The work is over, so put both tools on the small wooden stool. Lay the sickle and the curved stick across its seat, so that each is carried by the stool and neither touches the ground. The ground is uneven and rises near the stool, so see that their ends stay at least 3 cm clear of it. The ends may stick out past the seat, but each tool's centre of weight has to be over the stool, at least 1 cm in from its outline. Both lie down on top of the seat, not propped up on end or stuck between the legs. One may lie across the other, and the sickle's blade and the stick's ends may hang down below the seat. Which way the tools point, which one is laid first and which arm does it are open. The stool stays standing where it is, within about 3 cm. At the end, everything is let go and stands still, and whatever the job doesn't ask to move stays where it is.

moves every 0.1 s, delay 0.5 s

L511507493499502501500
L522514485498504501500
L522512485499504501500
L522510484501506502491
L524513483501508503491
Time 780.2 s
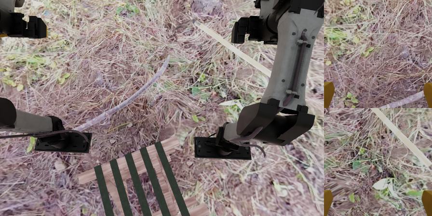C566 R566630362501589545600502495094 L390629371503589545600500494094

L528518479499511503495
L528519479499511503495
L527520480499510504495
L527521481499510504500
L526522481499510504495
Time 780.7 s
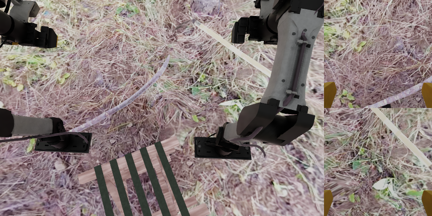C566 R566630362501589545600502495094 L400636365506592539599501484086

L525522481499509504495
L525522481499509504500
L525523482500509504495
L524524482500509504495
L523524482500508504500
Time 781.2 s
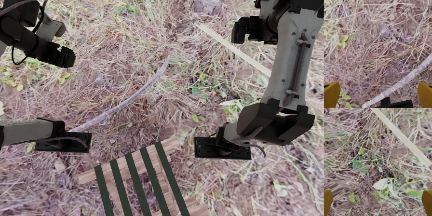C566 R566630362501589545600502495094 L413646356508594532593504464079

L523525483500508504495
L523526484500508503495
L523527485500509504500
L523530485499510505495
L522532486499511506495
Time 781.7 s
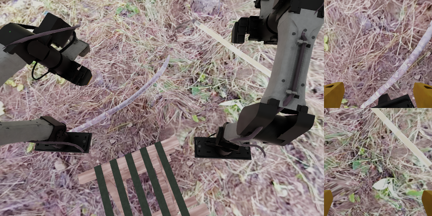C566 R566630362501589545600502495094 L425658348507596526585508448072

L521532486499511506500
L520534487500512506495
L518534489500513506500
L514531491500512506500
L508520495500508505500
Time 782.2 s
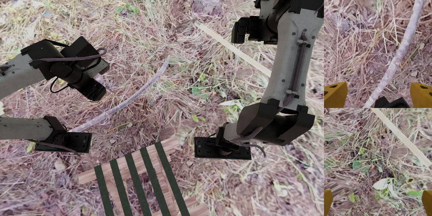C566 R566630362501589545600502495094 L436670341506597523574511434063

L505517498501508504495
L505517500501507503495
L504518500501508503500
L503516500501507503500
L503513500501507503500
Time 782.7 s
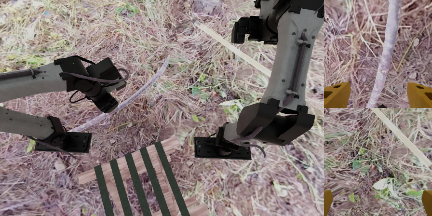C566 R566630362501589545600502495094 L443683336503598519563514423059

L503511500501506502500
L502510500501506502500
L502509500501506502500
L502509500501506502500
L502508500501505502500
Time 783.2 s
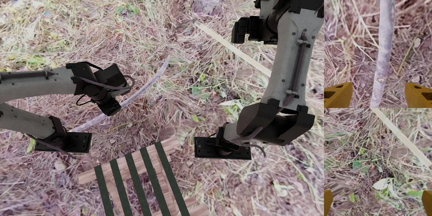C566 R566630362501589545600502495094 L445690337501598519557515420054

L501506500501504502500
L501503500501503501500
L501502500501503501500
L502501500501503500500
L502501500501503500500
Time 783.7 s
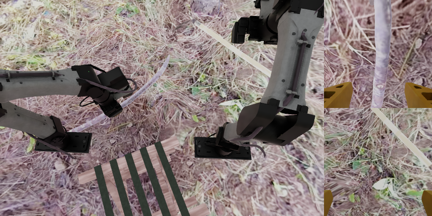C566 R566630362501589545600502495094 L445693337501598519554515418054

L501501500501503500500
L501501500501503501500
hold
hold
hold
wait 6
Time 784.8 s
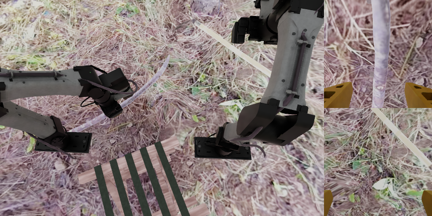C566 R566630362501589545600502495094 L445693337500598519553516417054

L502513502
L503522503500500499500
L499528501
L496522500
L496518501
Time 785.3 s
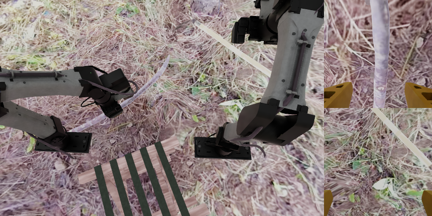C566 R566630362501589545600502495094 L446693337500598520551517416054

L497515502
L496513502
L496511501
L496509502
L496509502
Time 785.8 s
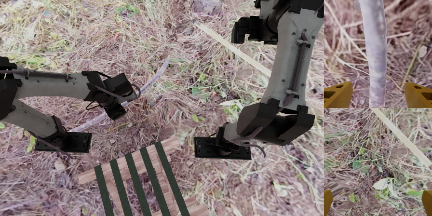C566 R566630362501589545600502495094 L448702338502598521551517416054

L496509503
L495510503
L495508503
L495505502499498500460
L496502502499498500460
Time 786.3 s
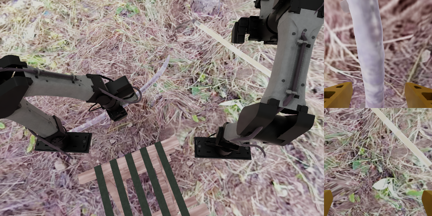C566 R566630362501589545600502495094 L448706338502598521550517415054

L496501501499497500467
L497501500498498500480
L497501499498499500480
L497501499498500500480
L497501499
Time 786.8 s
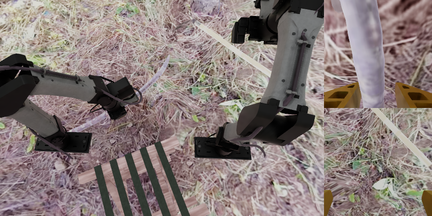C566 R566630362501589545600502495094 L448708339501598522550518416021

L497501499
L497501499
L497501499
L497501499
L497501499
L497501499
L497501499
L497501499
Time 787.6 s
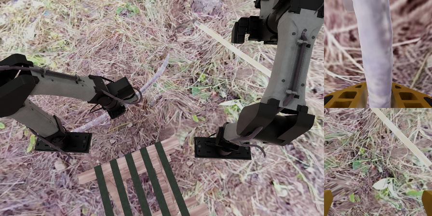C566 R566630362501589545600502495094 L448708339501598521552518416020

L497501499
L497501499
L497501499
L497501499
L497501499
L497501499
L497498499
L497494499500502501490
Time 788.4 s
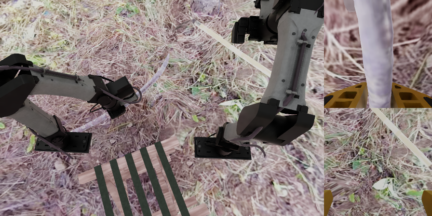C566 R566630362501589545600502495094 L448708339502598521552517416020

L498486499499506501490
L500478500499509500490
L504467502499515499490
L511459505500519496490
L517451507501523494490
L519448509501525493490
L517440507501526493490
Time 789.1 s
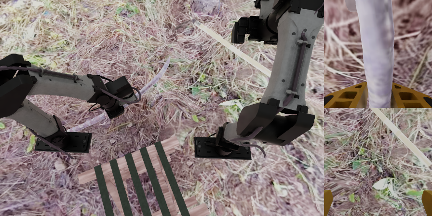C566 R566630362501589545600502495094 L445707338498598518547517413020

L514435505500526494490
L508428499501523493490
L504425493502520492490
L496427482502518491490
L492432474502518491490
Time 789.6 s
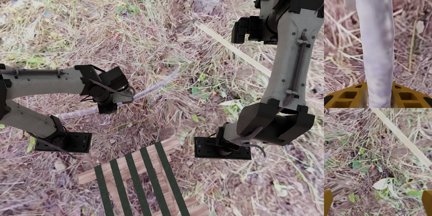C566 R566630362501589545600502495094 L443690337500599512517512402020

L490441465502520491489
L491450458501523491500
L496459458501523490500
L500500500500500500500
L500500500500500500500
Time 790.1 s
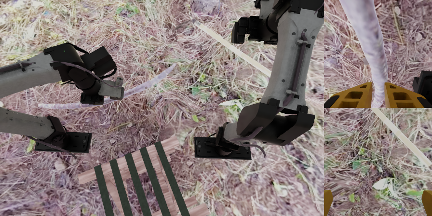C566 R566630362501589545600502495094 L439667332504599510494510401000

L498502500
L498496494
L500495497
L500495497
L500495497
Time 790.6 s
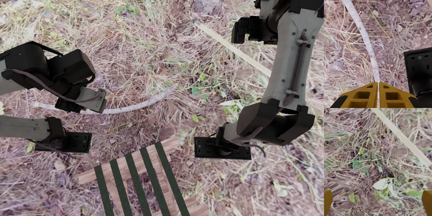C566 R566630362501589545600502495094 L435657323508599509475511404000

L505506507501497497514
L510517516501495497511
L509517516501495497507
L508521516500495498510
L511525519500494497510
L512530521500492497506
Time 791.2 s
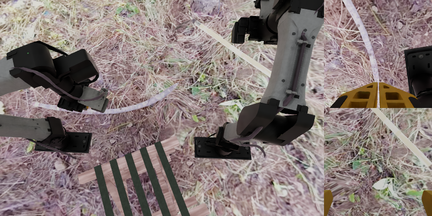C566 R566630362501589545600502495094 L435658322508599509472510404003

L503534516499492498512
L494536512499492497511
L489536509499492497505
L485534505499493496511
L483531502500493495511
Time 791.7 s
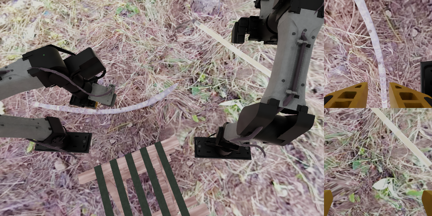C566 R566630362501589545600502495094 L440669331511599513479515403021

L482528500500494495506
L489519500500496496500
L495516500500497496511
L499515501500497496511
L499515500500497497506
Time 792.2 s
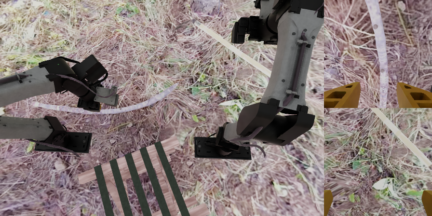C566 R566630362501589545600502495094 L434686336511598514489515402042

L500512500499497497500
L500510501499497497500
L501509501499497497500
L501508500499497497500
L501507499499497498500
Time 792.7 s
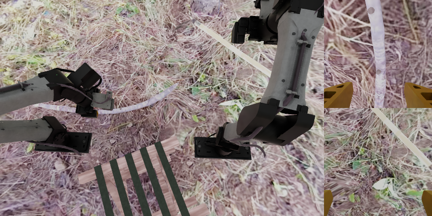C566 R566630362501589545600502495094 L429695336513598516492517402054

L501507500499497498500
L502507500499497498500
L502504500499497498500
L502501500499497498500
L503499501499497497500
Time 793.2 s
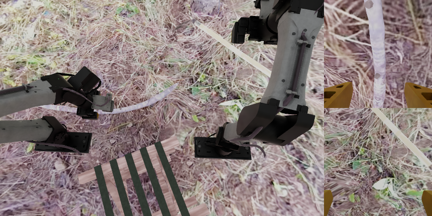C566 R566630362501589545600502495094 L428699336513598516494517402054

L503499501499497497500
L503499500499497497500
L504499500499498497500
L504499500499498497500
L504498500499498497500
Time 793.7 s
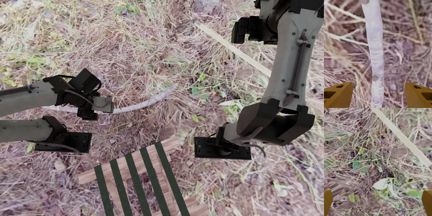C566 R566630362501589545600502495094 L428701336513598516494517402054

L504499500499497498500
L504498501500497498500
L504498501500497498500
L504498501500497497500
L504498501500497497500
L506511504499496498500
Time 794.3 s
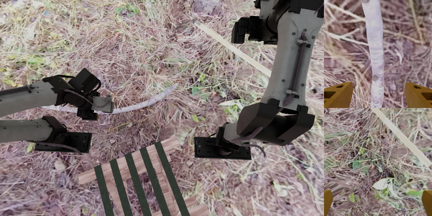C566 R566630362501589545600502495094 L428702336513598516494517402054

L507521506499495498500
L505526504498495499500
L501523500496494500500
L503516502498494499500
L504513503499495498500
L503512502499495498500
L503510501498495499500
L502507501498495499500
L503506501499495498500
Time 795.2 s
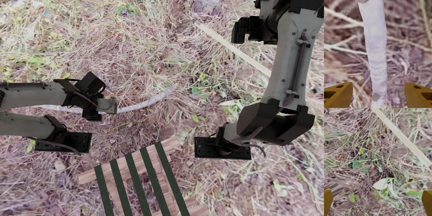C566 R566630362501589545600502495094 L430710339513598516495517402054

L504506502499495498500
L503508501499495498500
L503506501499495498500
L502503500499495498460
L503501501499495498460
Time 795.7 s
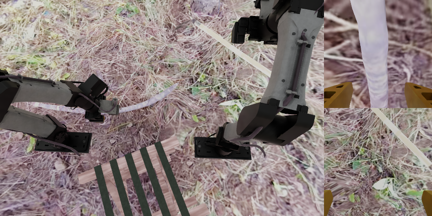C566 R566630362501589545600502495094 L430715339513598516495517402054

L503500501499495498467
L503499501499496498480
L504498502499496498481
L504498502499496498481
L504498502499496498490
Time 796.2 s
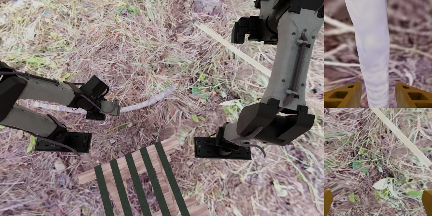C566 R566630362501589545600502495094 L430717339513598516495517401021

L504498502500496498490
L504498502500496498490
L504498502500496498490
L504498502500496498490
L504498502500496498490
L504498502500496498490
L504498503500497498490
L504498503500497498490
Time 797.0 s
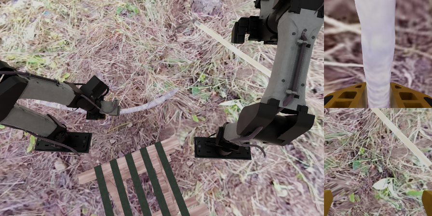C566 R566630362501589545600502495094 L430717339513598515496516401020

L504498502500497498490
L504498503500497498490
L504498503500497498490
L504498503500497498490
L504494503500497498490
L504490502500497498490
L504482503500497498490
L506473507502497497490
L511458512504498495490
L513446514505498494490
L514435512506499494490
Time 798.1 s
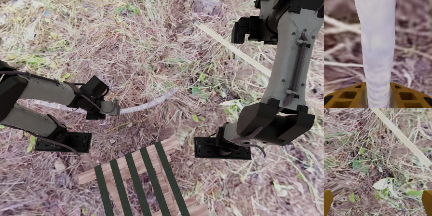C566 R566630362501589545600502495094 L430717338512598514497514401020

L515429510506501494490
L516425503505504494490
L517423497505507495490
L520425486504512495490
L521427478504516495490
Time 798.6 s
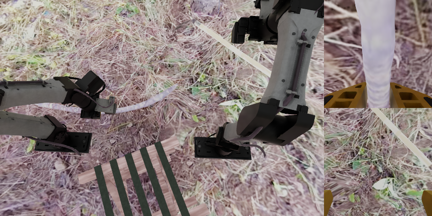C566 R566630362501589545600502495094 L428704336509599510497510401020

L522433469503519496490
L522438462503520496490
L522446457502521497490
L521452454502520498490
L520465457502517498490
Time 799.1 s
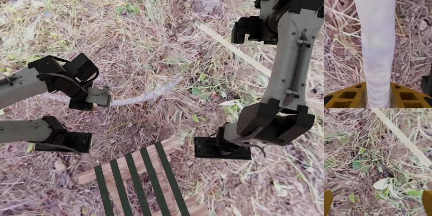C566 R566630362501589545600502495094 L431676331510599508484509402020

L518475461501514498490
L513481467501511499490
L513485466501511499490
L514488464502512499490
L514490464501511499490
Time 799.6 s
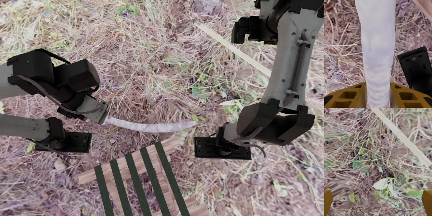C566 R566630362501589545600502495094 L439656311511599502450508414020

L514491464501511499490
L514491462501512499490
L515491460501513499490
L516491459501513499490
L516491459501513498490
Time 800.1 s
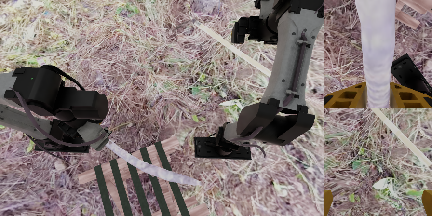C566 R566630362501589545600502495094 L445654294507600500430505429020

L516491458501513498490
L512491469500509498490
L513492469500509498490
L514491465500510498490
L515491458500513498490
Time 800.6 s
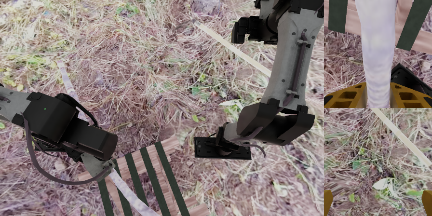C566 R566630362501589545600502495094 L450654279503600500417502444020

L511493467500511499490
L510497468501511499490
L511499465501512499490
L513502461500513499490
L510501469500511499490
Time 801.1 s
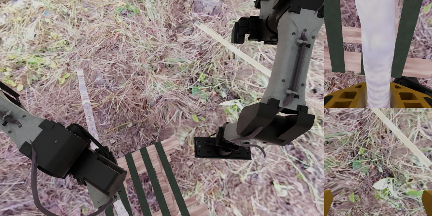C566 R566630362501589545600502495094 L457653265502600500410502457020

L506505481500508498490
L503507487499505497490
L502510490500504498490
L499513494501503499490
L498512495502503500490
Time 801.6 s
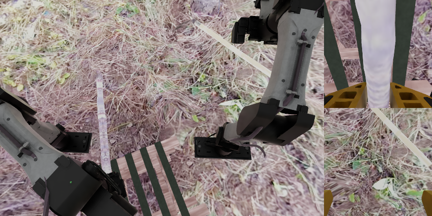C566 R566630362501589545600502495094 L462657253498600503405499470020

L498511496502503499490
L498510496501503499490
L498509496
L498508497
L499507497
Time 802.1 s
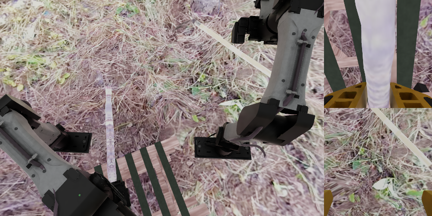C566 R566630362501589545600502495094 L464661250499600502404500473020

L498504497
L498501497
L498499497
L499499497
L499499497
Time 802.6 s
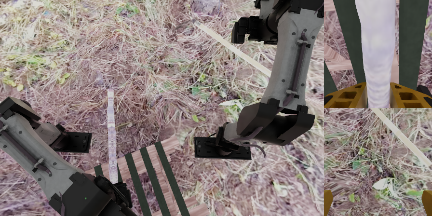C566 R566630362501589545600502495094 L464665250499600503404499473020

L499499497
L498499497
L498498497
L498498497
L499498496
L499498497
L499498497
L499498497
L499498497500502498527
L499498496500502498527
L499498497501502498520
L499498498
L497498497
L498498498
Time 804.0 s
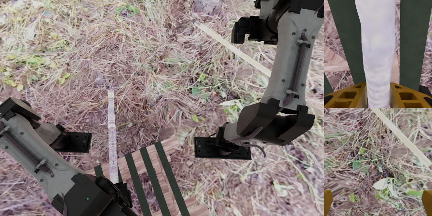C566 R566630362501589545600502495094 L463666250498600503404499474025

L498491498
L498484498
L499470497498501497500
L500460495497501496500
L488453500494501494500
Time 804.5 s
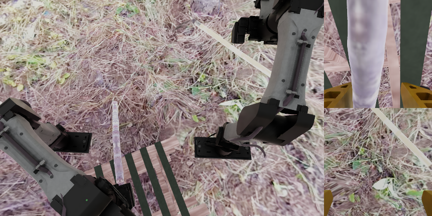C566 R566630362501589545600502495094 L464666250500600503403500474046

L476450504492502492500
L464457509492502492500
L459464512491502492500
L457476515492501494500
L457487515494501497500
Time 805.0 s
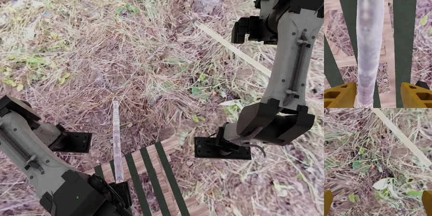C566 R566630362501589545600502495094 L462655250501600502403502475046

L461491512495500498500
L467492509496500499500
L473493507496499499500
L479496506
L481496504497499500500
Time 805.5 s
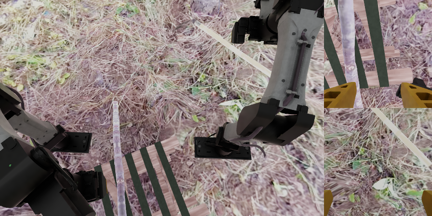C566 R566630362501589545600502495094 L447644255510599493402509480046

L483496502496499499500
L484496501496500499500
L486495500496500498500
L488496499495499498500
L489496499495499498500
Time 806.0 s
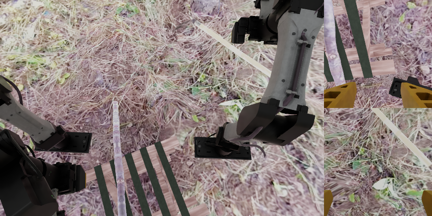C566 R566630362501589545600502495094 L438641257513598488402511481046

L490496499495499498500
L492496499496499498500
L495498500
L497499500
L498499500
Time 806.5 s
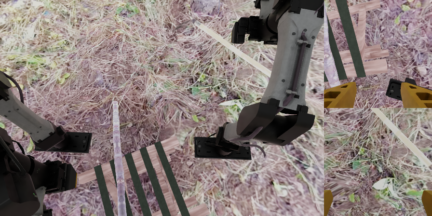C566 R566630362501589545600502495094 L433640257515598484402512483046

L498499500
L498498500
L498498500
L498498500
L498498500
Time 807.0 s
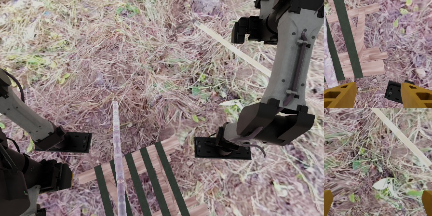C566 R566630362501589545600502495094 L431640257516597482402513483046

L498498500
hold
hold
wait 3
R500507513499498500495
R500514527498496499495
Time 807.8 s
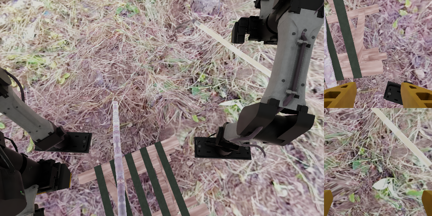C566 R566630362501589545600502495094 L431639256516597480402513482046

R501514527497496499500
R499518529495493498494
R499517531495491497494
R499517538496488495500
R500517540496487494495
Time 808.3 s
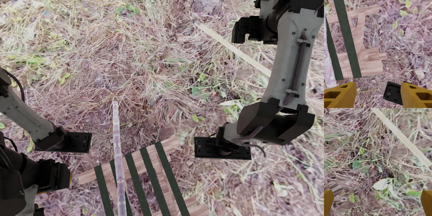C566 R566631365501589545600502495090 L431639256516597480403513482046

R501516540497487494495
R501516540498487494500
R500517540498487493494
R499519539497487493494
R500519539497487493500
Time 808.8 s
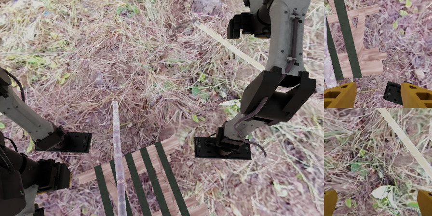C566 R565642377497594535600501506082 L431639256517597480403513482046

R501520539497487493495
R501522539498486493495
R500523538498486493500
R500524537498486493494
R500525537498486492494
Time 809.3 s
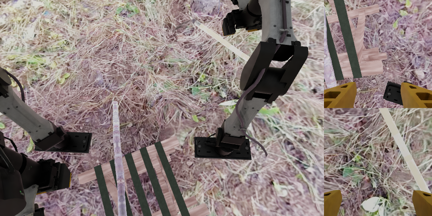C566 R565653392497596527598498521074 L431639256517597480403513482046

R500526536497485492500
R500529534497485491495
R501531531496485491495
R501530526496485492500
R500521520498488493500
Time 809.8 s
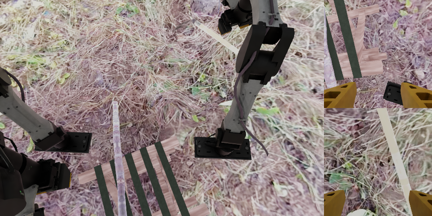C566 R565664405499598521593494536064 L431639256517597480403513482046

R500518514498490494494
R500515512499492495494
R500515512500493495500
R500516512500494496500
R499515510500494496500
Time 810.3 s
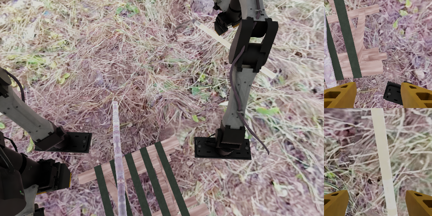C566 R565678416503599516585489551059 L431639256517597480403513482046

R498514508499495497500
R498513507499495497500
R498514507499496497500
R498513508499496497500
R498512507499496497500
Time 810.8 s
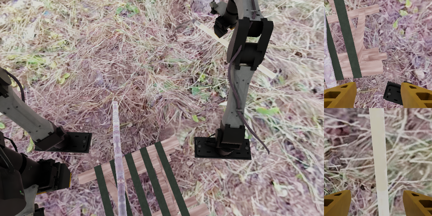C566 R566683419506599515581486556054 L431639256517597480403513482046

R498509507500496498500
R497504507501497498500
R497502506501498498500
R497502505
R497502505
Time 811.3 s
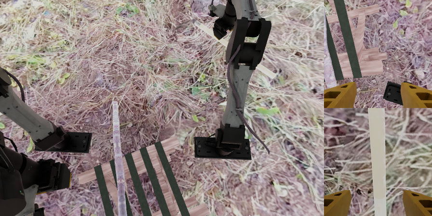C566 R566687419507599514579486559054 L431639256517597480403513482046

R497502505
R497502505
R497502505
R498502505
R499502504
R501500503
R501499502
R501499502
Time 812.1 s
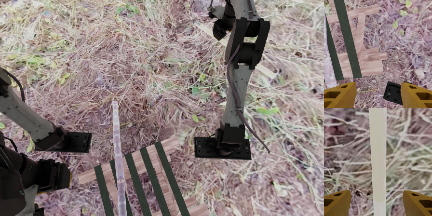C566 R566688420508599514578485560054 L431639256517597480403513482046

hold
hold
R505510498
R509519496
R512526488496500500500
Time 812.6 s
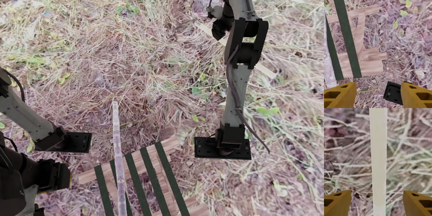C566 R565688421508599514578485561054 L431639256517597480403513482046

R511516485496500500500
R511510491
R510510492
R509507494
R508506494
R508506493
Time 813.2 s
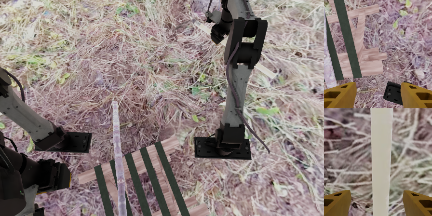C566 R566696421508599514576484562054 L431639256517597480403513482046

R508509492
R508509493
R508511493
R508511492497502500500
R508510491497502500460
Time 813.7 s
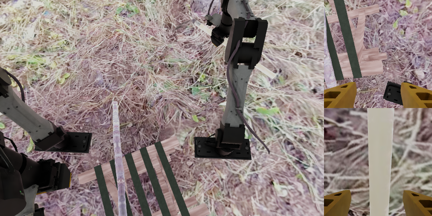C566 R566699422509598515576484563054 L431639256517597480403513482046

R508510490497502500460
R507510490496502501467
R507510489496502501479
R507510490496502501479
R507510490496502501479
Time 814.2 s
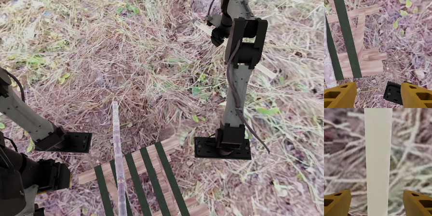C566 R567700422509598517576482562033 L431639256517597480403513482046

R507510490496502501490
R507510490496502501490
R507510490496502501490
R506510490496502501490
R506510490497502501490
R506509491497502501490
R506510490496502501490
R506509490496502501490
R506509491496502501490
R506509491496502501490
R506509491497502501490
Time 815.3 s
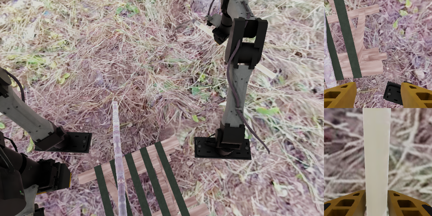C566 R567700423509598517576482562021 L431639256517597480403513482046

R506509492497501501490
R506510490496501501490
R506509491496502501515
R506509490496502501515
R506509491497502501513
R501504495
R496499499
R495497501
R495500502
R495503503
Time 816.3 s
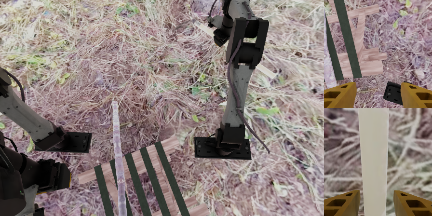C566 R570703420509599514578484561035 L431639256517597480403513482046

R496505503
R496505503
R495503502500499500465
R495501502500499500465
R496499503501499500479
R495499503501499500479
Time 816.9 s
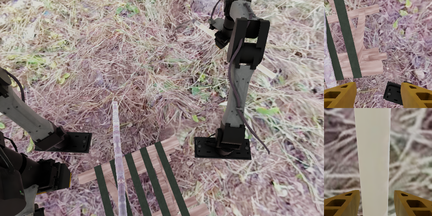C566 R570704420509599513578485561035 L431639256517597480403513482046

R495499503501499500479
R495499503
R495499503
R495499503
R497499502
R498499502
R498499502
R498499502
R498499502
R498499502
R498499502
R498499502
R498499502
R498499502
R498499502
R498496502
R499492502
R499483502501498500490
R498475502501496501490
R497457502502491501490
R496441502503487501490
R489429493506481501490
R481421484509477503490
R483430485509482503490
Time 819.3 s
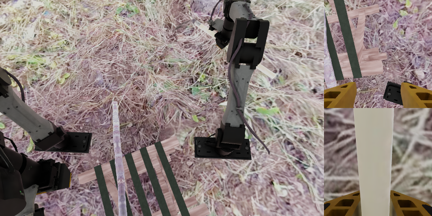C566 R570704419509599511577486562022 L431639256517597480403513482046

R479432483510482503490
R476441480510482503490
R472448471507480503490
R477454481508484503490
R477453481509484503490
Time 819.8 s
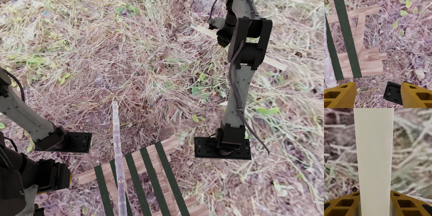C566 R568692412505600506565492576022 L431639256517597480403513482046

R476455475508483503490
R473455469507481504490
R470453468508480504490
R469454466508479505490
R469457465507479505490
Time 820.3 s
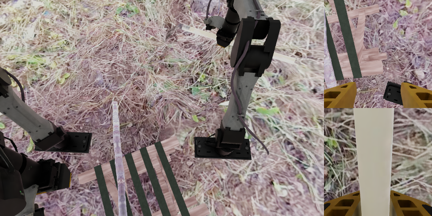C566 R562682402500600508550493586022 L431639256517597480403513482046

R469461464506479505490
R469463463506479505490
R470465463506480505490
R470466462505479505490
R470467462505479505490
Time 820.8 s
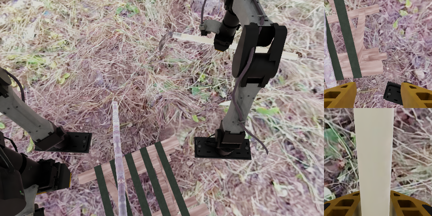C566 R553674390495599509530493595022 L431639256517597480403513482046

R471470462505480505490
R470471461505480506490
R470472460504480506490
R471474461504480506490
R471475460504480506490
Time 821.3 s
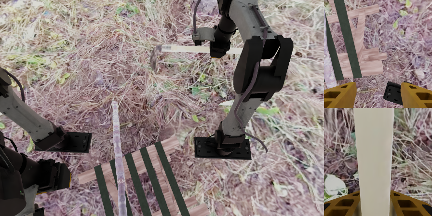C566 R544667376490599506507495600022 L431639256517597480403513482046

R472477459503480506490
R473478459503481506490
R473480459503481506490
R472481457502481506490
R474482457502482505490
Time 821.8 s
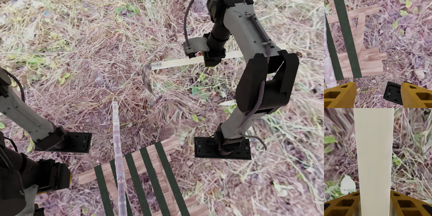C566 R535662362486599502482496598022 L431639256517597480403513482046

R474483457501482506490
R475484456501482505490
R476486456501482505490
R477487455500483505490
R478488454500483505490
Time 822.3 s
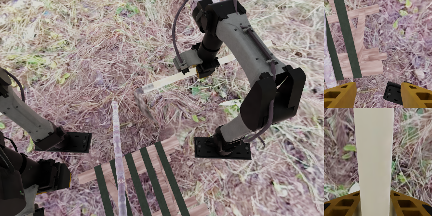C566 R525658347484599496458497591022 L431639256517597480403513482046

R479488455499485505490
R480489455499485505490
R481490454498486505490
R483491454497487504490
R484491453497487504490
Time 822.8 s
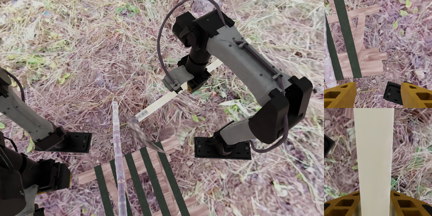C566 R515656330485599491433497574022 L431639256517597480403513482046

R484491452497487504490
R485491453497487504490
R486490454497487504490
R486490454496487503490
R484490455496487503490
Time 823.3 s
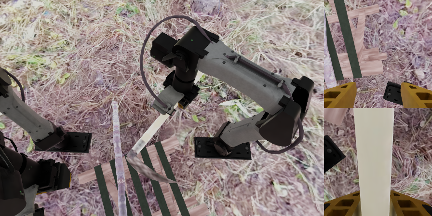C566 R506656316488598486418498558022 L431639256517597480403513482046

R482490455496487503490
R480488456496488504490
R479485456496487505490
R485485469496493506490
R486486468496492506490
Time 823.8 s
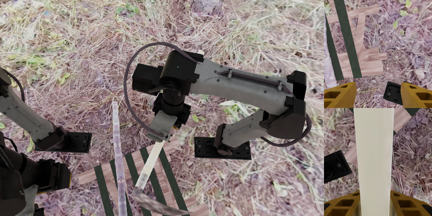C566 R501657296496598482406502534022 L431639256517597480403513482046

R486486464496490505490
R482486456495487504490
R486486467495491504490
R488490467495491504490
R488492463496490504490
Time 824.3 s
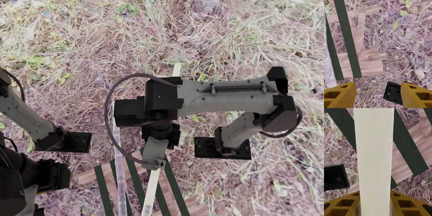C566 R496657284500598481402504519022 L431639256517597480403513482046

R486494459496488504490
R489493466496491504490
R493497477497495504490
R495499485498497505490
R497502489500498504490
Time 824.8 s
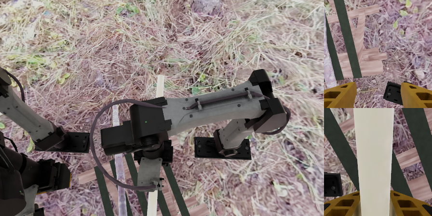C566 R491659269505598481400505499022 L431639256517597480403513482046

R501505492
R503506495
R503504497501500501490
R503503498
R504503498
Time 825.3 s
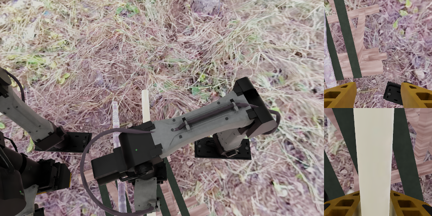C566 R487662261503598480400502491021 L431639256517597480403513482046

R504503499
R504502499
R504500499
R504500499
R504500499
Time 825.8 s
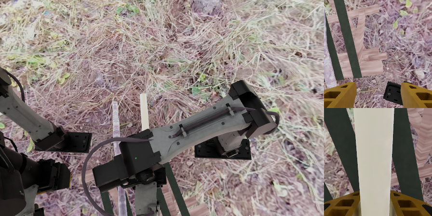C566 R487667260504598483401502490021 L431639256517597480403513482046

R504500499
R504500499
R504500499
R504500499
R504500499
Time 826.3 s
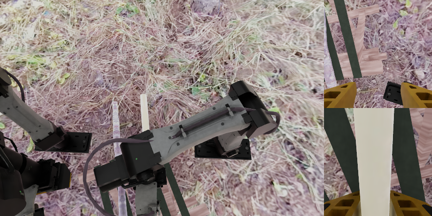C566 R487668260504598482400502490021 L431639256517597480403513482046

R504500499
R504500499
R504500499
R504500499
R504500499
R504500499500500500525
R504500499500500500525
R505500499500500500520
R512501498499500496500
R512501498499500496500
R512501498499500496500
R512494499499500496500
R512488500499500497500
R512476501498500498500
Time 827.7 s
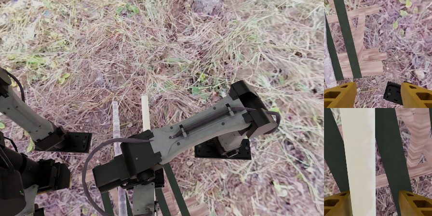C566 R485667260499599483400497490045 L431639256517597480403513482046

R506464500496500502500
R503448499495500507500
R506439498493500510500
R509440498493500511500
R513443499492500512500
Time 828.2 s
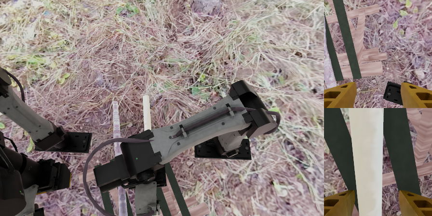C566 R488667262505599485401503490045 L431639256517597480403513482046

R511458499493500510500
R508472498494500507500
R507482498495500504500
R507484498495500503500
R507484498495500503500
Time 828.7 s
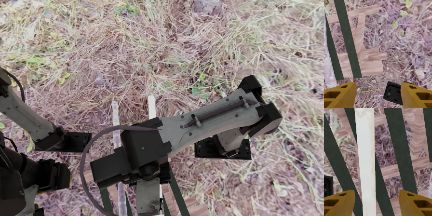C566 R489651262499599483400498490045 L431639256517597480403513482046

R507484498496500503500
R507484498496500503500
R506484498496500503500
R505484498496500504500
R505484498496500504500
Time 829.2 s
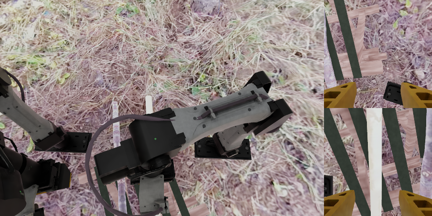C566 R490648262496598481401494490045 L431639256517597480403513482046

R506484498496500504500
R506484498496500504500
R506484498496500503500
R506484498496500503500
R505484498496500504500
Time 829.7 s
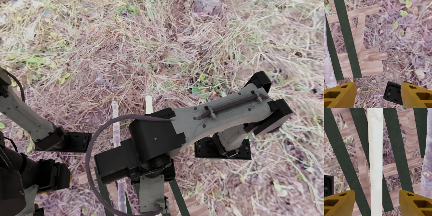C566 R490648262497598481401495490045 L431639256517597480403513482046

R505485498496500504500
R505485498496500504500
R506485498496500503500
R506485499496500503500
R506485498496500503500
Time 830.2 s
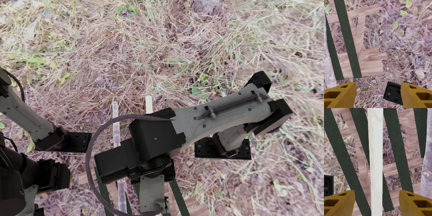C566 R490648262497598481401495490045 L431639256517597480403513482046

R505485498496500504500
R505485498496500504500
R506485498496500503500
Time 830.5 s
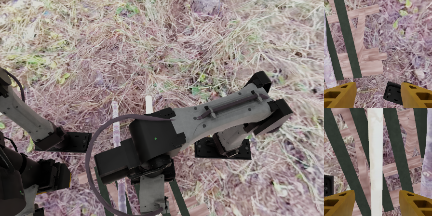C566 R490648262497598481401495490045 L431639256517597480403513482046

done
